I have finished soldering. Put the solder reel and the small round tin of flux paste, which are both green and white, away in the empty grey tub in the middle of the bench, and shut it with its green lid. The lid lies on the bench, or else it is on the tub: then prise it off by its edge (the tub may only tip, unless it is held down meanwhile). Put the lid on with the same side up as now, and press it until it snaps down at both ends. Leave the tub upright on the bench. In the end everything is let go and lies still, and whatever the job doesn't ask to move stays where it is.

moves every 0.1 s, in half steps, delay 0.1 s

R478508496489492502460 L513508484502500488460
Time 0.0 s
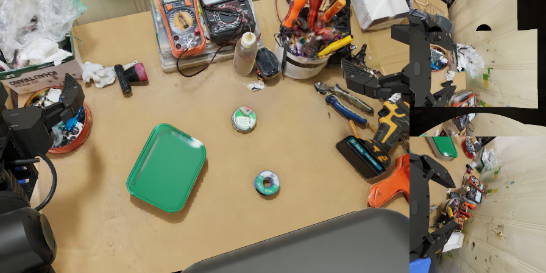C577 R569659334455558567583499556108e605645214 L427660316487557581599500516108e455657195

R454514494479484505460 L524516465502498478460
R418520492469474505462 L539530438502496462460
R392530488461468506478 L552538419505496448460
R379532484469464503493 L553546403506494442460e538472370
R430518492482482497500 L515532432501492468461e506476402
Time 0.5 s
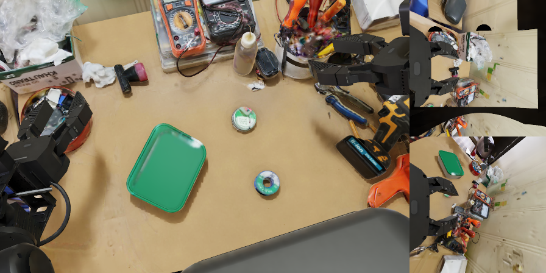C577 R554665330443569544572516568067e610646233 L438664307503556583595473515063e466657187

R432524483477484494500e562442612 L523544421498492461474e516462393
R412532471474482488500e539444630 L550548409503494446487
R377544457472476483500e502454646 L552566393500492439500
R360552440477474478500e461472637 L559562392500494437500e525422385
R357558432485476471500e423492619 L561562392500496439500e518422404
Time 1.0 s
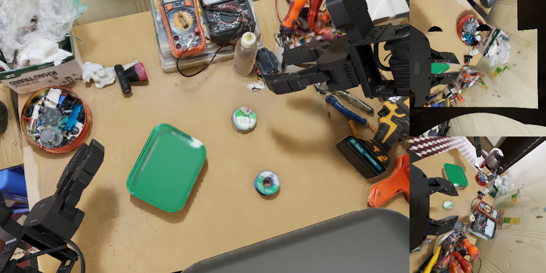C577 R530674324441578521560525576066e614639256 L451673284525543587569429515024e473644157

R362560426497480467500e404506589 L564564393500496439500
R365560423508482467500e395510570 L568558396502496438500
R375556420512484467500e396510552 L562556405502496441500e497454457
R393548425513486472500 L559556415501496447500e481466468
R427532449509490481500 L548566441500498462500
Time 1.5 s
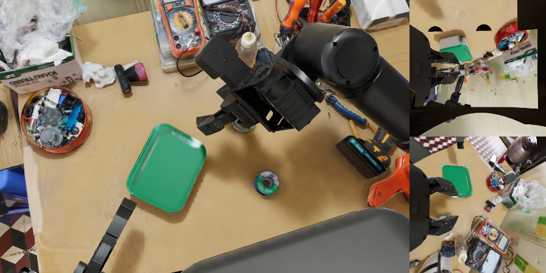C577 R501688309462591519556507583066e595640274 L467686260540521589522403512024e475630141

R448522461504492488500e455490527 L537572464498500473500
R476510486503498494500e490478533 L520558491500500486500e468520511
R494504497 L510548504e460516510
L510526504
Re503492509 L506508501
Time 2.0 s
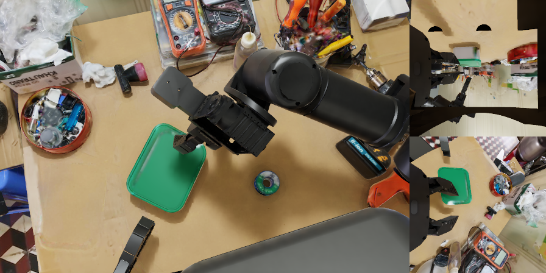C577 R493692303468593521553500585066e586639279 L473700254542514590506401512024e469632142

Re503494509
hold
hold
hold
hold
R492516499500500500460 L494514511502500498500
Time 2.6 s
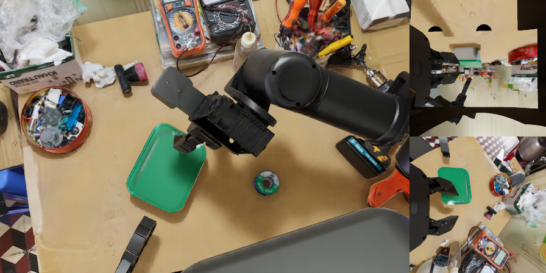C577 R493692303468592521553499585066e586638280 L473700254542514590506401512024e468633143

R484532501500500500460 L488528522505500497500
R478546498498500498460 L485536532507500497500
R478550498498500498462e485498504 L486538536509500497500e449538540
R480546499498500500473e493496507 L496526534507500497500e450526530
R489542504500500498487 L512518526
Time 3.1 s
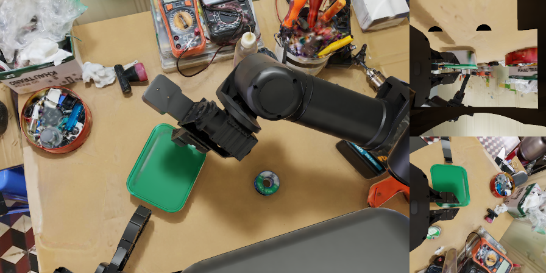C577 R487701302468593520553500585007e583639279 L470707261541507591503400507024e463639149

R495534503 L516506525
R496526499 L510502524
R500524500 L508500513e479500503
R502524498 L505500505e472496497
R501516494 L504498499
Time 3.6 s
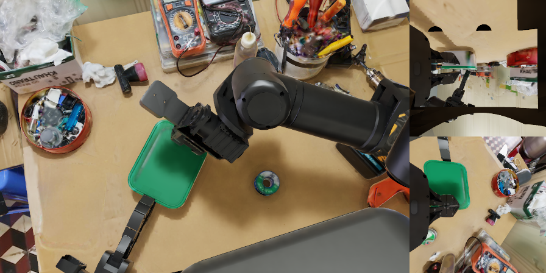C577 R486708303468593520553500585000e582639279 L471708266542506591503400506024e459641152

R499508492 L504494499
R500508490 L502484500
R500508488 L502480500e484486487
R502508490 L500476500e480486487
R502508490 L504474501
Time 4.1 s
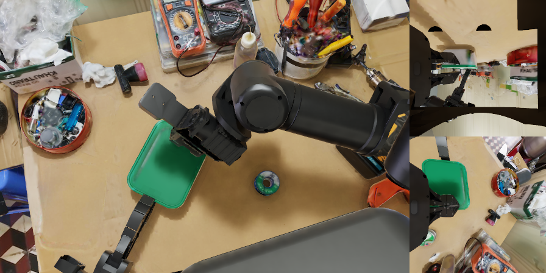C577 R485708303468592521553499585000e582640279 L471706265542508591503400507024e456640151

R504508490 L506482501
R504508490 L504492501
R504508490
R503508492
R503508492
R503508492
R503508492
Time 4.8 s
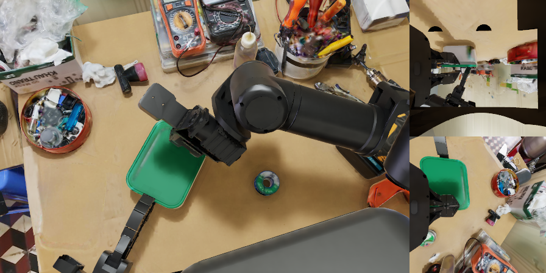C577 R485708303468592521553499585000e582640279 L472703266542507590503400506024e455638149

R503508492
R503508492
R503508492
R503508492
R503508492
R503508492
R503508492 L503496509495500503500
R503506492 L508490515489500504500
R503504492 L510478524487500506500
R504502490 L512472528487500508500
R503502492 L508470524488500508500e490484486
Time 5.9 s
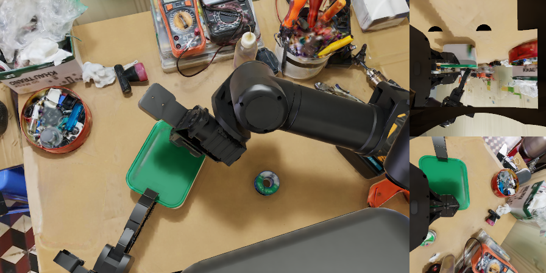C577 R485708303468592521553499585000e582640279 L474702268542515589506401514024e456637147

R503502492 L505474517487500506500e484484485
R503502492 L503486509491500505476
R503504492 L502496502500500502476
R501506492 L498506500500500500484
R504508490 L498502500500500498495
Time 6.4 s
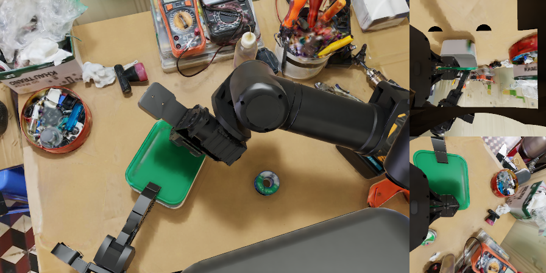C577 R485707303468592521553499585000e582640279 L475699271541526587511403524005e454634145

R503508492 L498502502500500500495
R503506492 L498502502502500500495
R503506492 Le488498502
R503506492 Le488498500
R503506492
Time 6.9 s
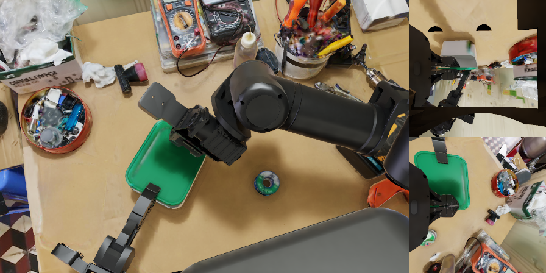C577 R485707302468592521553499585000e582640279 L475700271541526587511403524005e453634145

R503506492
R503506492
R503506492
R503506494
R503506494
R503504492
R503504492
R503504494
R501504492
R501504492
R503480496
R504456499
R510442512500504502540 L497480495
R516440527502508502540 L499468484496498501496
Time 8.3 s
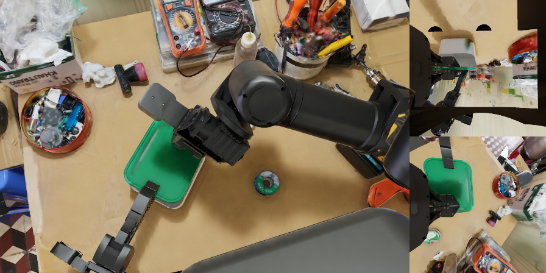C577 R487704300470593519552500585000e582639279 L474698272541524588510403522005e453634146

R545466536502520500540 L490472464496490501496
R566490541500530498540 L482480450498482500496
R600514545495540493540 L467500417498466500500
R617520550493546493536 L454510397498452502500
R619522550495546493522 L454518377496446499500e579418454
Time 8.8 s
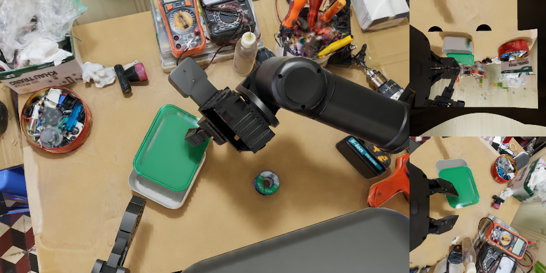C577 R500700306476595521568501574063e591639277 L469690264527522594507402520000e460625136

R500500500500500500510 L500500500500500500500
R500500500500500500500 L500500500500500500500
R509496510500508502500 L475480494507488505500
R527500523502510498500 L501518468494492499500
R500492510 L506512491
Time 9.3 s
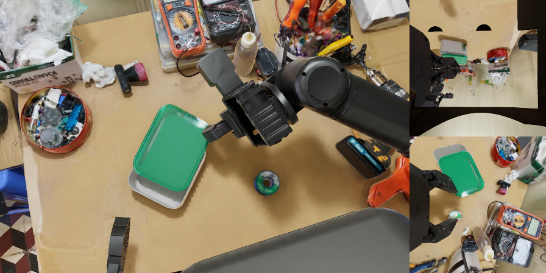C577 R513703309482596521578501562084e599639274 L461688254506518598503402518000e468617132

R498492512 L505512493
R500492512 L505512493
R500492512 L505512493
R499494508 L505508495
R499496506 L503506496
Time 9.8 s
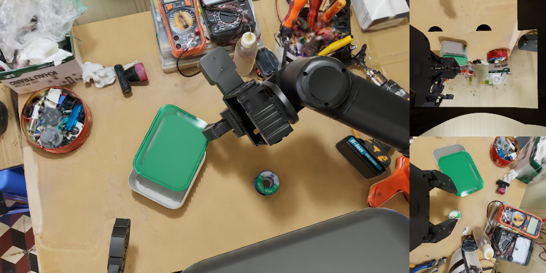C577 R513703310482596522579501562084e599639274 L462689254506519598504402519000e468617132

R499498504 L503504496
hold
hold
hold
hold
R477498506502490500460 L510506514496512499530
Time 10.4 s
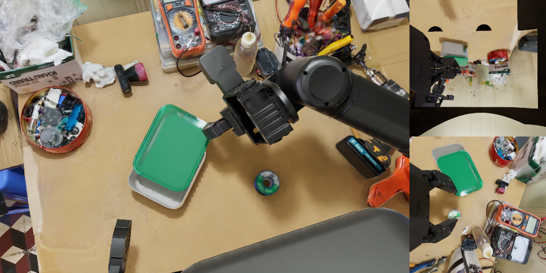C577 R513703311482596522579501561084e598638275 L462689253506520598503402519000e467617132

R454496511506480503460 L522512526492524499530
R422496515507468505460 L527512547489538502524
R406496519509460508460 L533516556488546502510e388540538
R416498518509466506460 L522506550493536503500e406536539
R439506514508474503465 L518504537498526502500
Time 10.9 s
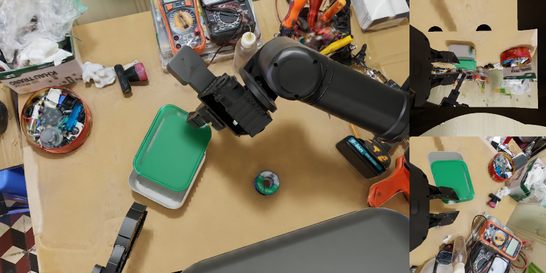C577 R498702314473594522564501577035e589637280 L469694260530529591508404528028e452622135

R467514505502484500481 L511504518498514500500
R488516502500492498495 L498500510
R496522499
R498524498
R501524496
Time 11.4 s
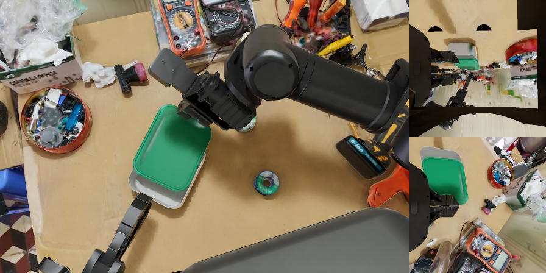C577 R489705317468592522554499584000e584635284 L471695264541531586512405528029e445625140

R501524494
R501524494
R503524494e506498501
R503516494
R505508497
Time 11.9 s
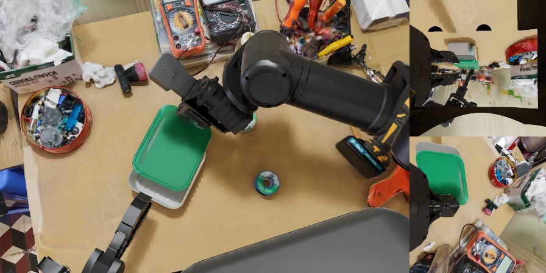C577 R489709316468592522554499584000e584635284 L471695265541531586512405528029e445625140

R502504498
R502504498
R503504496
R503504496
R503504496
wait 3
R501494494
R501486492500498502500
R499492492
R501504492500498500500
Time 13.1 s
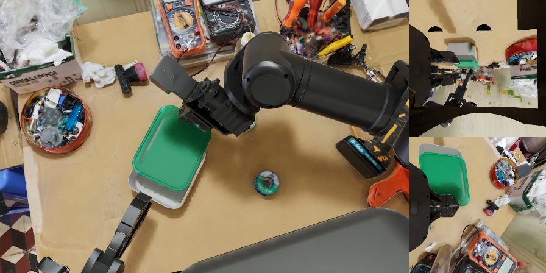C577 R489709315468592521553499585000e584635284 L471695265540531586512405528029e444625140

R499512494
R498516498
R498510500
hold
hold
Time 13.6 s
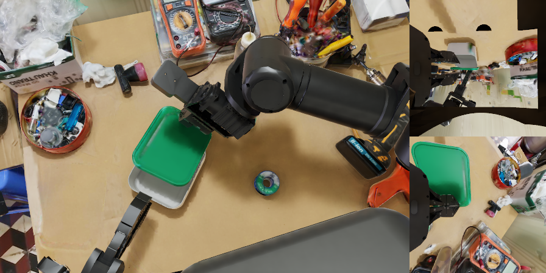C577 R490711314468593521553499585000e585635284 L471695265540531586512405528029e445625140

hold
hold
L509498522496498501500
L515496541493496503500
L523486557497496504500
L525492557497498504500
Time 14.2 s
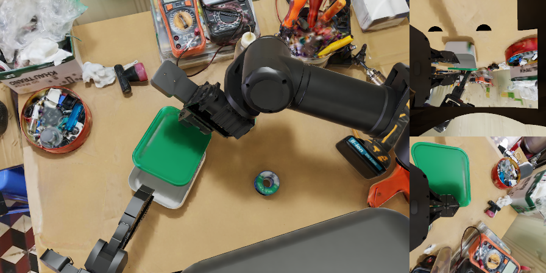C577 R489711314468593521553499585000e585636284 L472696268539534585514406532029e446627141

L524498551
L521504544
L516510535
L517510533
L511508518500500498470
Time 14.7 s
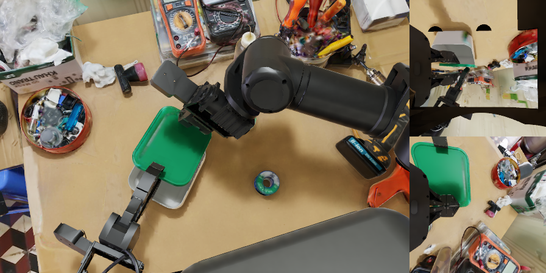C577 R489711314468593521553499585000e585636284 L477697281537536585515407533029e450636148

L505506505500500498470
L503506496500500500479
L503502496502500500495
L502500498502500498496
L502502498
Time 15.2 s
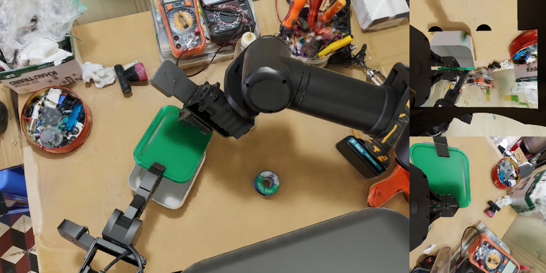C577 R489711314468593521553499585000e585635284 L477699281537537585515407533005e450637149

hold
hold
L504498499
L504498499
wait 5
R502478502
R503458505
R506442511500504502540 L498480502
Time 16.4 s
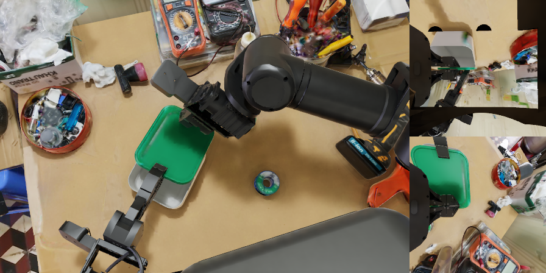C577 R490709313469593520552499585000e585635284 L478699281538536585514407533005e450637149

R514440514500506500540 L496458501
R538464512498516498540 L490448498
R555486509498526498540 L487450494502496502496
R589510503495538495540 L474472475502488502496
R608518500491546494536 L462492459504480501496
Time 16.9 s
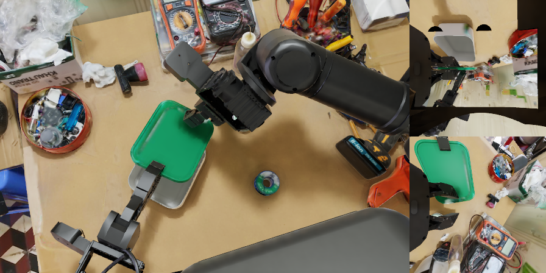C577 R500700316474594523565500576056e590635282 L477689280536535587513406532005e451633144

R613524501491546492521 L442506432504470501496
R605522501491542492510 L429512415506462501496
R575514498493532495500 L421518402504458501496
R551508500496522497500 L420522397504456499496
R522502500500510500500 L418522395504456501496
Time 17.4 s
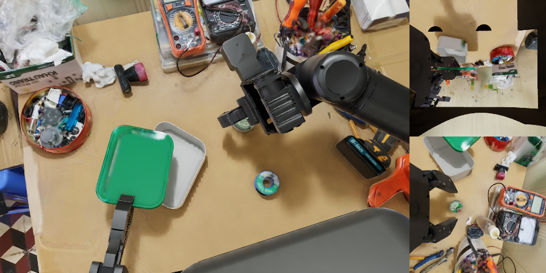C577 R523705316487596523587500550084e604637273 L461688262508527596503404527005e464620133

R510500502 L418522395504456501496e523458482
L425520404504460501496e504470487
Re506488511 L441520413504466499496
Re508486513 L458514438502476498496
L469512456500484502496
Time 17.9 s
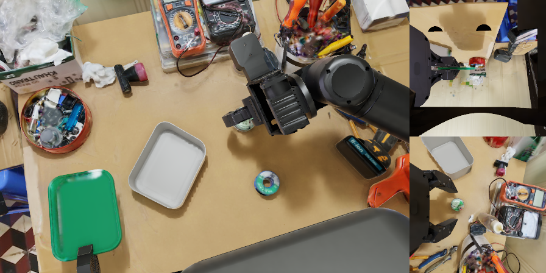C577 R525705316488596524588500547084e607636272 L443691239474521594494402520005e471611129

L479506478500492502496e480498497
L492508488e472500497
L500504498
hold
hold
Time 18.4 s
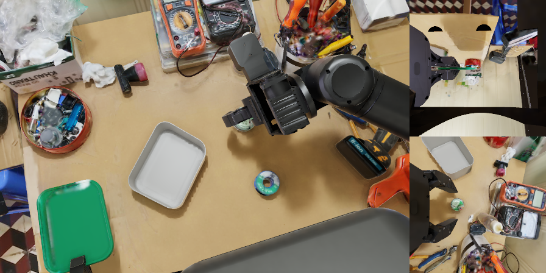C577 R525705316488596524588499547084e607635273 L440692235469520593493402519005e470610129

hold
hold
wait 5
R496522497
R495544495
R498572489
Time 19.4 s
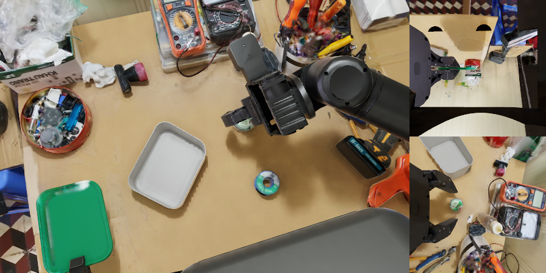C577 R525707316487596524588500547084e607636273 L440692235469521593493402520005e470610129

R499586492
R504572490496500497490
R503552492496500497490
R500526498500500500465
R500510498500500500469
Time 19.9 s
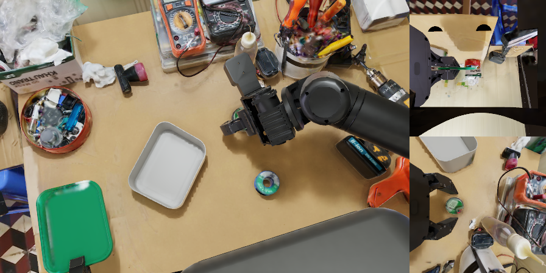C577 R524723315488596523588500548073e604639270 L440692235469521593493402520005e470611129

R502504498500500500478
R502502500500500500489
R502502500500500500489
R502502500500500498489
R502480500
R502460498
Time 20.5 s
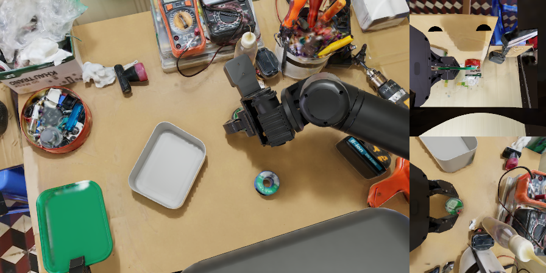C577 R524723315488596523588500548058e604639270 L440692235469521593493402520005e470611129

R497428504
R497410506
R483420503
R472438497
R447462479
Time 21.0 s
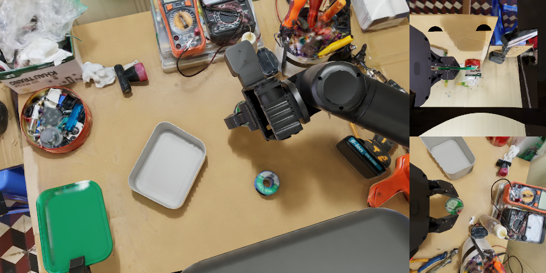C577 R523707313489597523588499547058e604637272 L440692235469521593493402520005e470611129

R428478470
R405494450
R393502446
R386504440e411520499
R388502443e411512501
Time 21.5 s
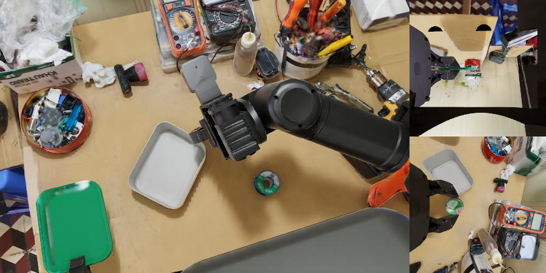C577 R503704304488596524588499547058e589643271 L440692235469521593493402520005e470611129

R401502451
R409502452
R435500465
R453500476e466488519
R479500492e488486522
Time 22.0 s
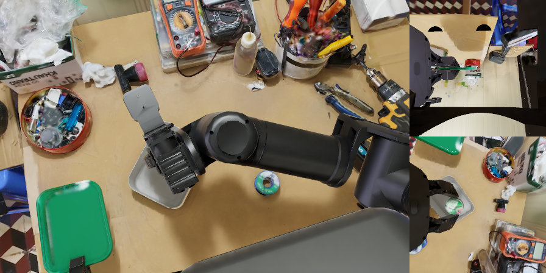C577 R481705292488597523588500548058e571645270 L440692235469521593493402520005e470611129

R493498503
hold
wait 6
R499514506
R498530512
R499542508
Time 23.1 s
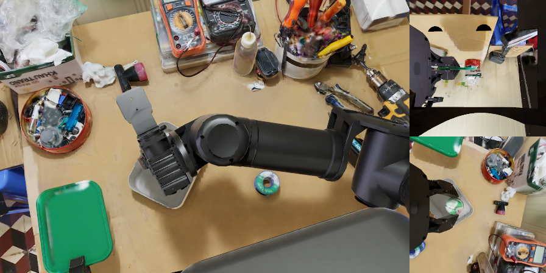C577 R479707293488596523588500548058e569644273 L440692235469521593493402520005e470611129

R500548502e502492512
R500550498e502492512
R504550503
R502542502
R500534498
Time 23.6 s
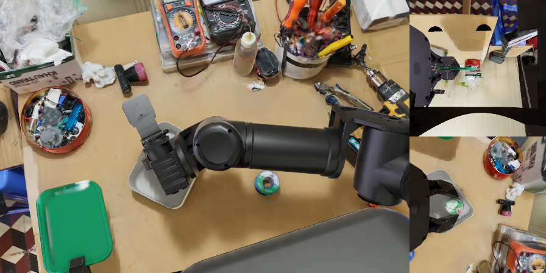C577 R479717294488596524588499548058e569643274 L440692235469521593493402520005e470611129

R498518498498502500514
R499506496498500500505
Re502492512
Re504492513
hold
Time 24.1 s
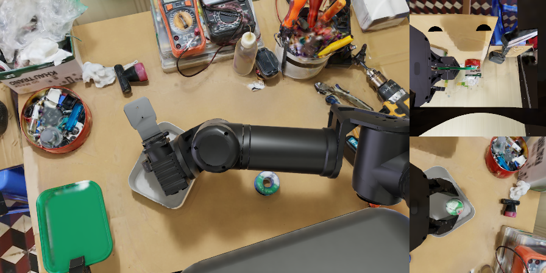C577 R479722293488597523588499548064e568643274 L440692235469521593493402520005e470611129

hold
hold
hold
hold
hold
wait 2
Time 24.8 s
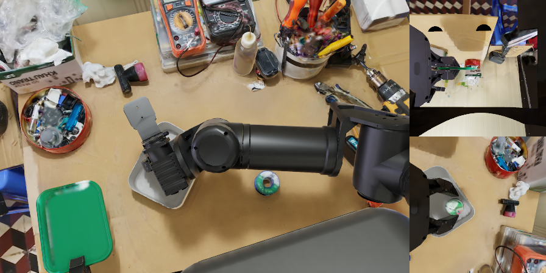C577 R479722293488597523588499548063e568642275 L440692235469521593493402520005e470611129

R502478500
R502458500
R499430504
R499412504
R506420503502500502521
R514438500502500502521e522482528
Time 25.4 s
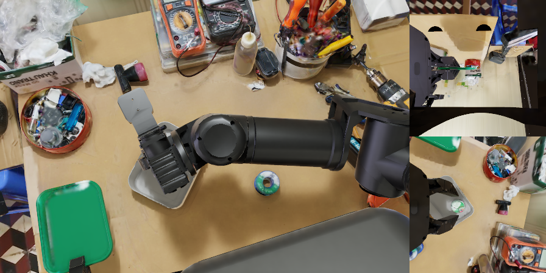C577 R480707292488597523588499548065e571641277 L440692235469521593493402520005e470611129

R542468491502498500517e546482528
R563486488502494500507
R591502475500492498500
R609506467500490500500
R618508463500490500500
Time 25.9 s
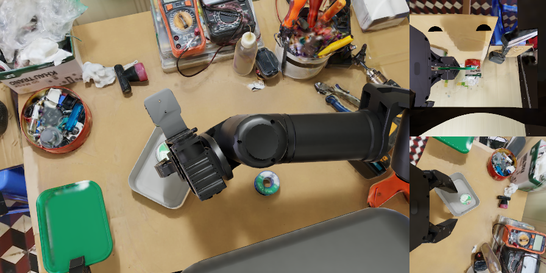C577 R494701289486596523586500551084e585637280 L440692235469521593493402520005e470611129

R622508462500490498500
R620508461500490498500e616454485
R622508460498490498500e616442483
R613506464498490498500
R603506468500492498500
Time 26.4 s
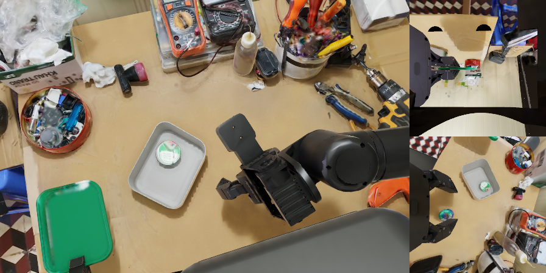C577 R523702280484596521581501559084e614628276 L440692235469521593493402520005e470611129

R575506476500494498500
R554506481
R526502492
R511502496
hold
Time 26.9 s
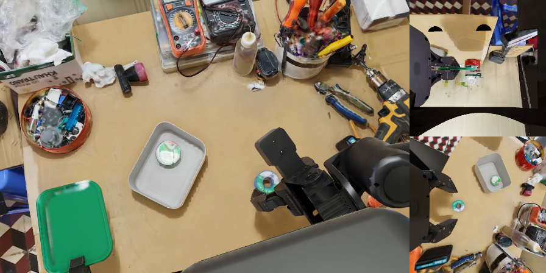C577 R537703275484596521579500562084e627619272 L440692235469521593493402520005e470611129

hold
R500522502
R499544504
R502570502
R502584502
R504572499498500498486
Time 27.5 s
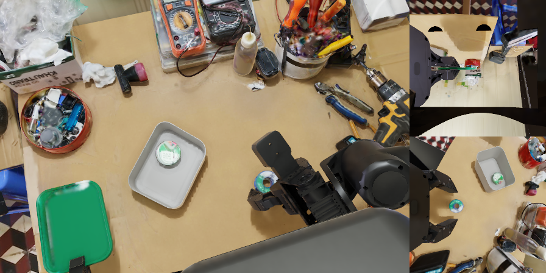C577 R536711276483596521579500562084e626621271 L440692235469521593493402520005e470611129

R505552497500500498486
R502526500500500498462
R503510496498500498469
R502502500500500500478
R502502502500500500490
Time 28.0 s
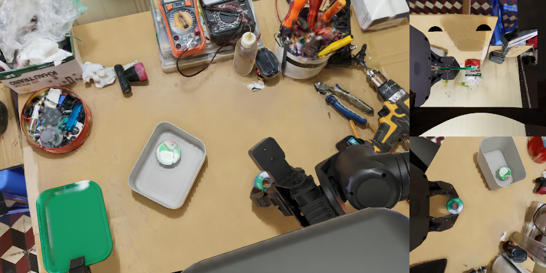C577 R536721276484596521579500562054e624625270 L440692235469521593493402520005e470611129

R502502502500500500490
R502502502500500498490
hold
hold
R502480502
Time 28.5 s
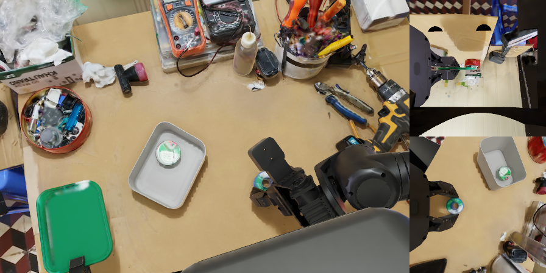C577 R536721276484597521578500562054e624625270 L440692235469521593493402520005e470611129

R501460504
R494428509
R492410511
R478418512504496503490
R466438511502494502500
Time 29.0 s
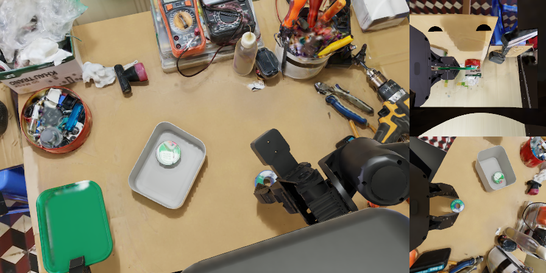C577 R536708277485597520578499562047e625621272 L440692235469521593493402520005e470611129

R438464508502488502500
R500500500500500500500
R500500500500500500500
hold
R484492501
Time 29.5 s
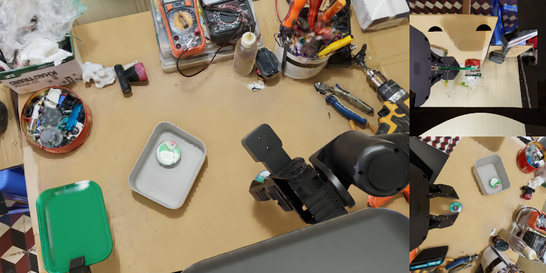C577 R532703277485597520576499565044e623622275 L440692235469521593493402520005e470611129

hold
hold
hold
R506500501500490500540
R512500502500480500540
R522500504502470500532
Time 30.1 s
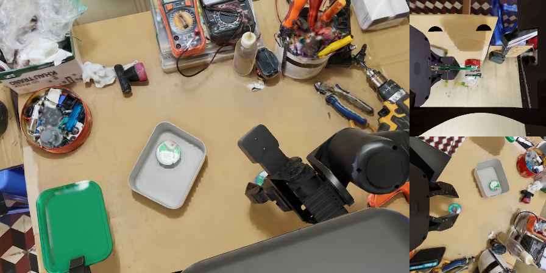C577 R532702277483597518572500569062e622621276 L440692235469521593493402520005e470611129

R526500502502462502514
R524500502502468500500
R518498503502480498500
R506498499500490500500
hold
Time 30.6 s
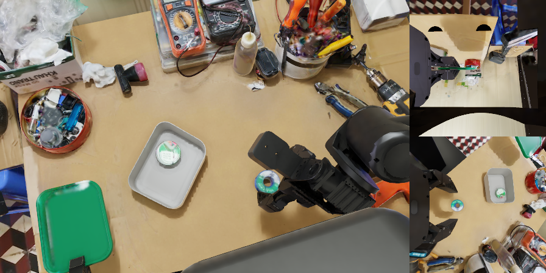C577 R536703277479597515554499584085e627614277 L440692235469521593493402520005e470611129

hold
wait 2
R501524496
R501546496
R503572492
R501584494
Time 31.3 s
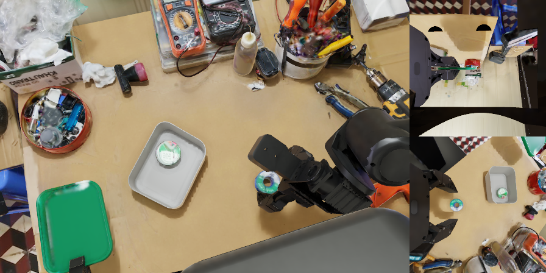C577 R536708278478596515552499585085e626616277 L440692235469521593493402520005e470611129

R504572490498500498486
R503552492498500500486
R501526496498502500462
R502510498498502500469
R498502498500500500478
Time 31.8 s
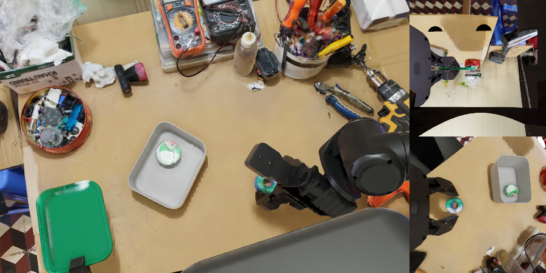C577 R537721277478597514552499585066e624621275 L440692235469521593493402520005e470611129

R500502500500500500490
R500502500500500500490
R500502500500500500490
R500480502
R499460504
R494428511
R492410513
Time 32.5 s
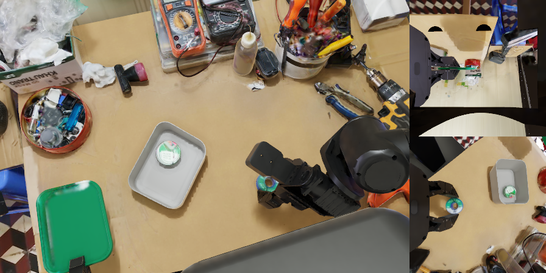C577 R537716276479597513552500585055e624619276 L440692235469521593493402520005e470611129

R475420514
R464438512
R436464508
R415480508e428558516
R392494504e402570516
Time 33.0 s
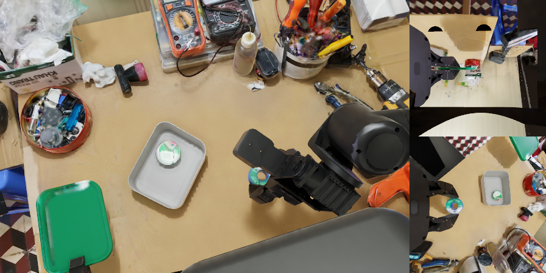C577 R528701278479597514552499585055e618620280 L440692235469521593493402520005e470611129

R378500502
R372502501
R374504503
R384504503
R396502503
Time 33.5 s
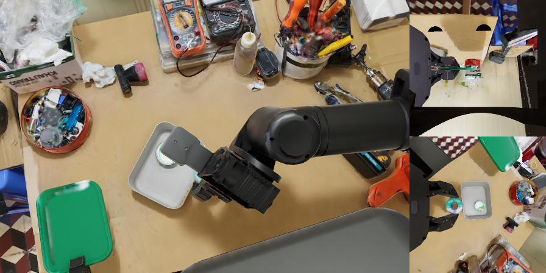C577 R499702279478597514552499585055e592633285 L440692235469521593493402520005e470611129

R427500502
R449500502
R475500502
R492500501e490492509
Re499492508
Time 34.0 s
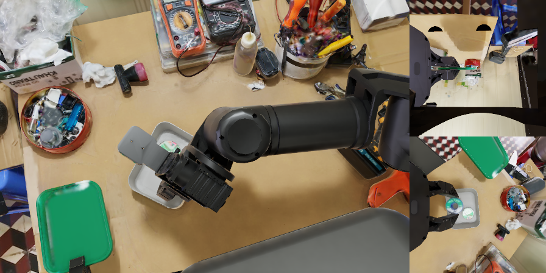C577 R485702279478597514552500585055e576634286 L440692235469521593493402520005e470611129

hold
hold
hold
R498514498
R498530498
R503546496
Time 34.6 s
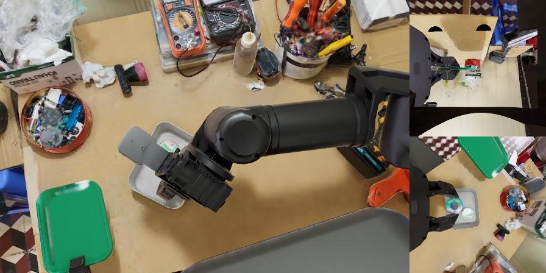C577 R484703279478596514552499585055e576634286 L440692235469521593493402520005e470611129

R503552496
R502554498
R502554498
R502544498
R503536496
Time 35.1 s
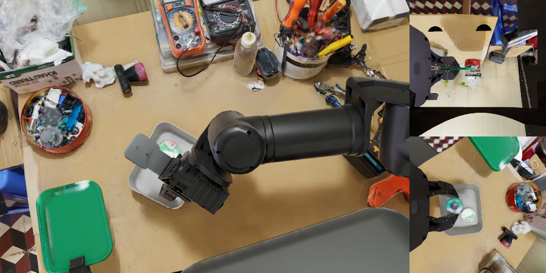C577 R484716279478596514552499585055e576636284 L440692235469521593493402520005e470611129

R500518498500500500514
R502508498500500500505
hold
hold
hold
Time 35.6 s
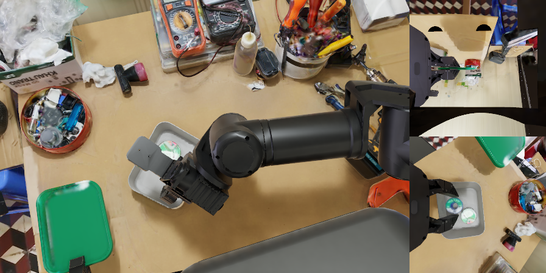C577 R485719279478596514552499585060e576637283 L440692235469521593493402520005e470611129

hold
R500478498
R500454498
R497422504
R497402508 Le462502500
R508414512504502503540 L514502512500510500496e439506502
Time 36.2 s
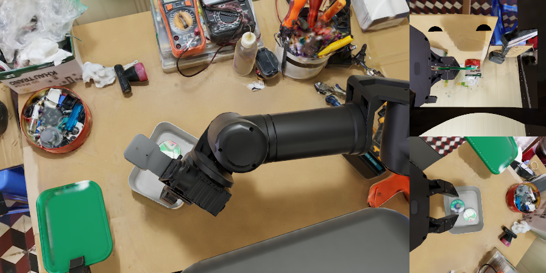C577 R486711278479597514552499585059e577636284 L440692235469521593493402520005e470611129

R522436514503504505540 L536500528502524500496
R558462518505508507540 L548506540504538499496
R583474526509512510522 L560512551506548499496
R611482527509514510511 L567512560506556501496
R621480528509514510500e646456476 L571512562506560501496
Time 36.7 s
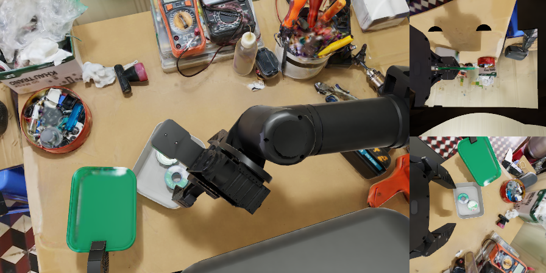C577 R498696283474594520558498582107e594631285 L452693245499518598498402518005e451615132

R629482532511516510500e652438465 L563510557506556501496
R629480532511516510500 L556510552506550501496
R631482528509516510500 L540508539504536501496e456532543
R633482530511516510500 L524506528504522501496e475524530
R635482529511516508500 L506504513502508500496
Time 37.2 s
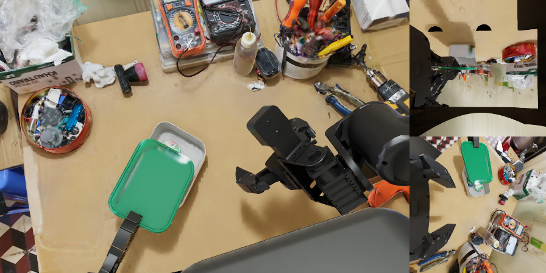C577 R529691291467589533569499573108e629611275 L467696257541513590505401512005e434623143

R636484525509514508500 L499502504
R628488521507514505500
R623490518508514503500
R589494511504510503500
R568502505502508500500
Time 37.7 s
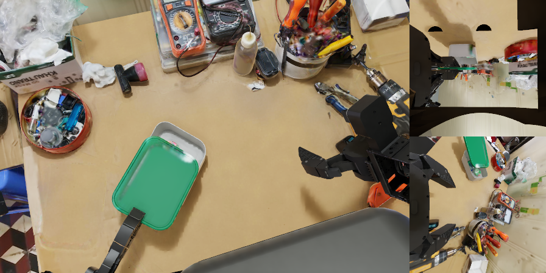C577 R557685299464582544577500564108e645576264 L468696258543513589505401512005e433625145

R534502506e495472505
R516506499e494488509
R504502499
hold
R501500504
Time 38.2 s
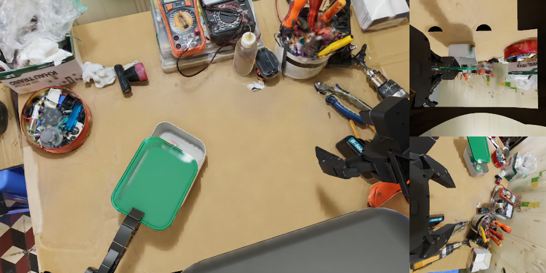C577 R564686299464582546579500562108e645569263 L467696258543513590505401512005e432625145

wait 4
L508504515
L515510531
L525514545
L528516551500498500496
L522518540
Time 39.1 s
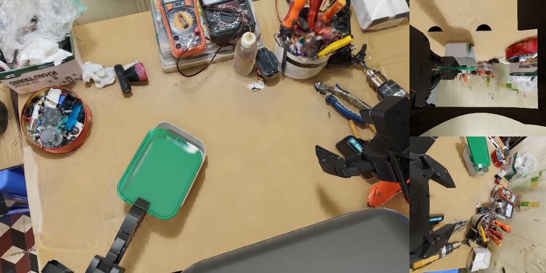C577 R564686299465581546579499562108e645569263 L471698265542513590506401512005e434629148

L514520525
L506524511
L505522505
L502512500
L502504500
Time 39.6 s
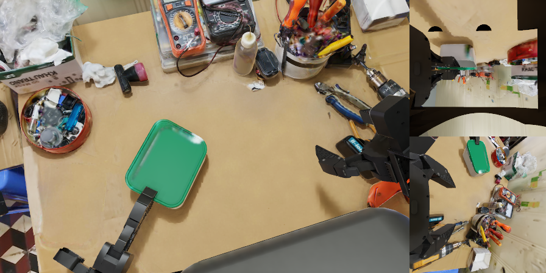C577 R564686299465581546579499562108e645570263 L473703269541513590505401512005e438635152

L502498500500500500514
L502496500500500500512
L502492500500500500509
L500492500
L495500493
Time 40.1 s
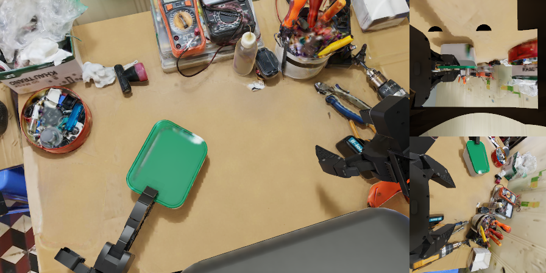C577 R564686299465581546579499562108e645570263 L473703269542513590505401512014e438635152

L492508487
L489514480
L488514478
L486510473
L485506471
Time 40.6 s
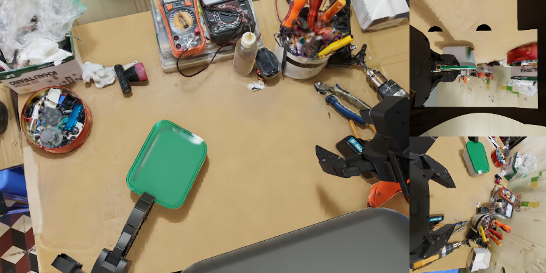C577 R564686299465581546579499562108e645570263 L472704266542512590505401511014e437634151

L491504480
L495504493e509498493
hold
hold
hold
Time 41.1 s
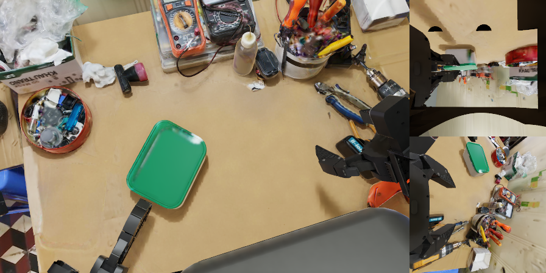C577 R564686299465581546579499562108e645570263 L470704263542513590505401511014e438633149

L501502496
hold
hold
hold
hold
L500478498500500500485
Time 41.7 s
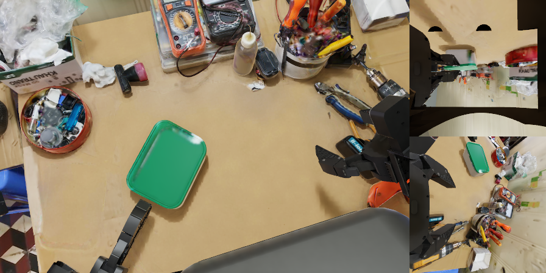C577 R564686299465581546579499562108e645570263 L470705263542513590505401512014e437632149

L499454496500500500485
L500442502500500502491
L501442506498500502500
L513464529489500504500
L522488548482500509500
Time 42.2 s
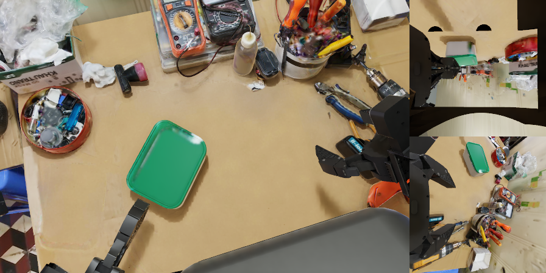C577 R564686299465581546579499562108e645570263 L470696263541517589507401516000e436627146

L536498579476500512500
L548508599469502515500
L556504613469502515500e541576556
L556504615467502515500e554588576
L546502599474502512500
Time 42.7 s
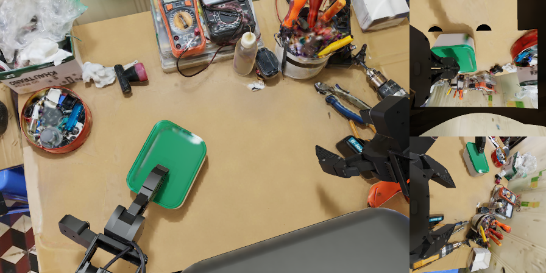C577 R564686299465581546579499562108e645570263 L479700281538546580520411541000e440635151

L537498583482502509500
L525516547489500506500
L514524527
L505534507
L501532504
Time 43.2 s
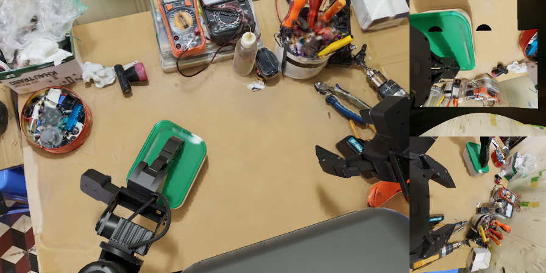C577 R564686299465581546579499562108e645570263 L486705297534561572526421555000e448648166

L502520500
L501512496
L499492492
L500474490
L490470476
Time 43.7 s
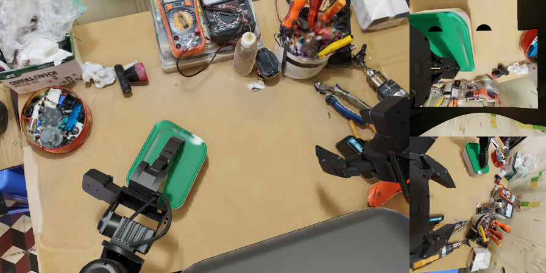C577 R564686299465581546579499562108e645570263 L487706297534561571526421555000e448648166

L480476462
L463490431
L456494412
L456500412
L464500421
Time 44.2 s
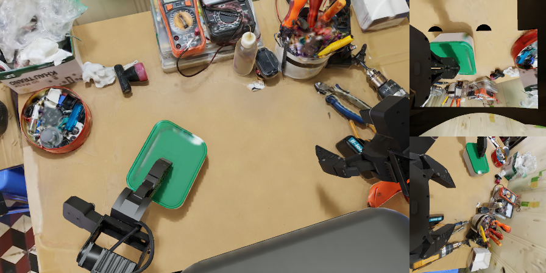C577 R564686299465581546579499562108e645570263 L479703282534561572526421555000e442639155

L476510449e496464465
L485524469e507486483
L492530488
L497532495
L500520500
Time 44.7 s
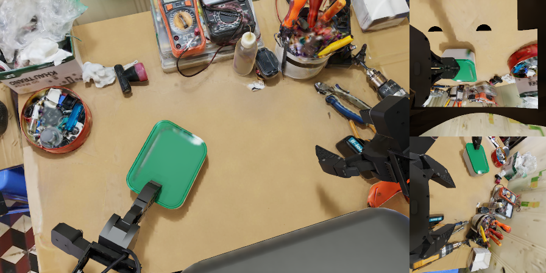C577 R564686299465581546579499562108e645570263 L475707273534561572526421555000e440632147

L502508498
L501484494
L501458494
L500462500
L499484504
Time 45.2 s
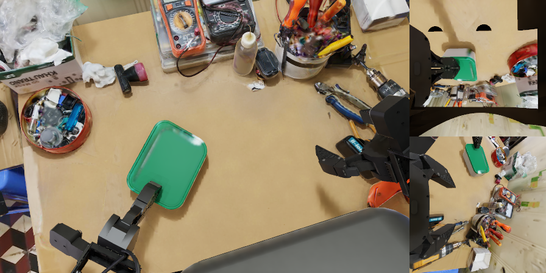C577 R564686299465581546579499562108e645570263 L475704272534562571526421556000e439631147

hold
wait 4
L492494487500500500540
L485492469500500500540
L473490443502500500540
L466488425502500498540
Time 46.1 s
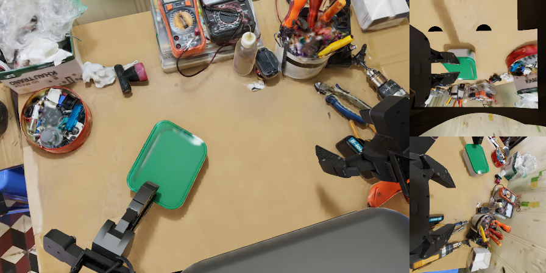C577 R564686299465581546579499562108e645570263 L472701268534560572526420554031e437626144

L463492421500500498540
L464492423500500500540
L475494443500500500540
L482498461500500500533
L491498480500500500521
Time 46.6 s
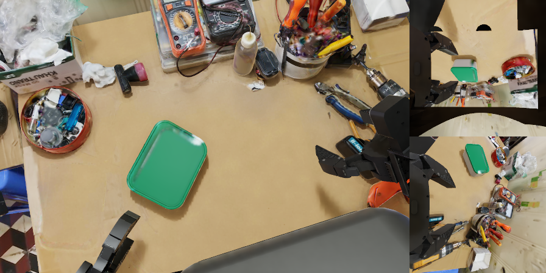C577 R564686299465581546579499562108e645570263 L465698252535559573525419553091e433610136

L497502491498500500510
hold
Le509502497
Le509502495
hold
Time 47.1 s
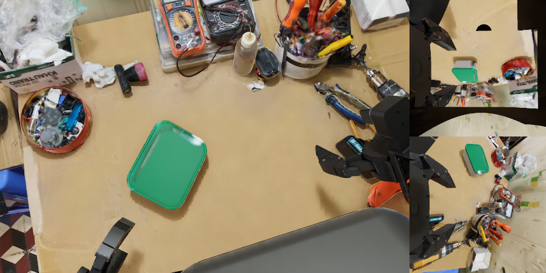C577 R564686299465581546579499562108e645570263 L464698251535559573525419553107e433609135

hold
hold
hold
hold
hold
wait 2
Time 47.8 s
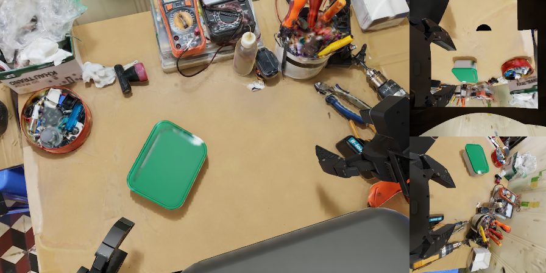C577 R564686299465581546579499562108e645570263 L464698251535559573525419553107e434609135

hold
hold
hold
hold
hold
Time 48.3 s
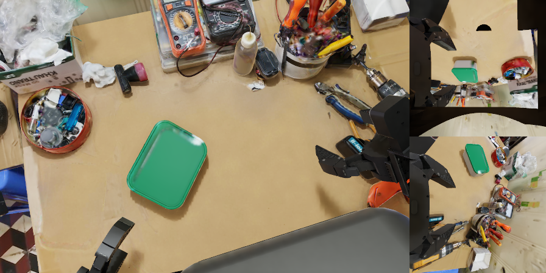C577 R564686299465581546579499562108e645570263 L464698251535559573525419553107e434609135

done
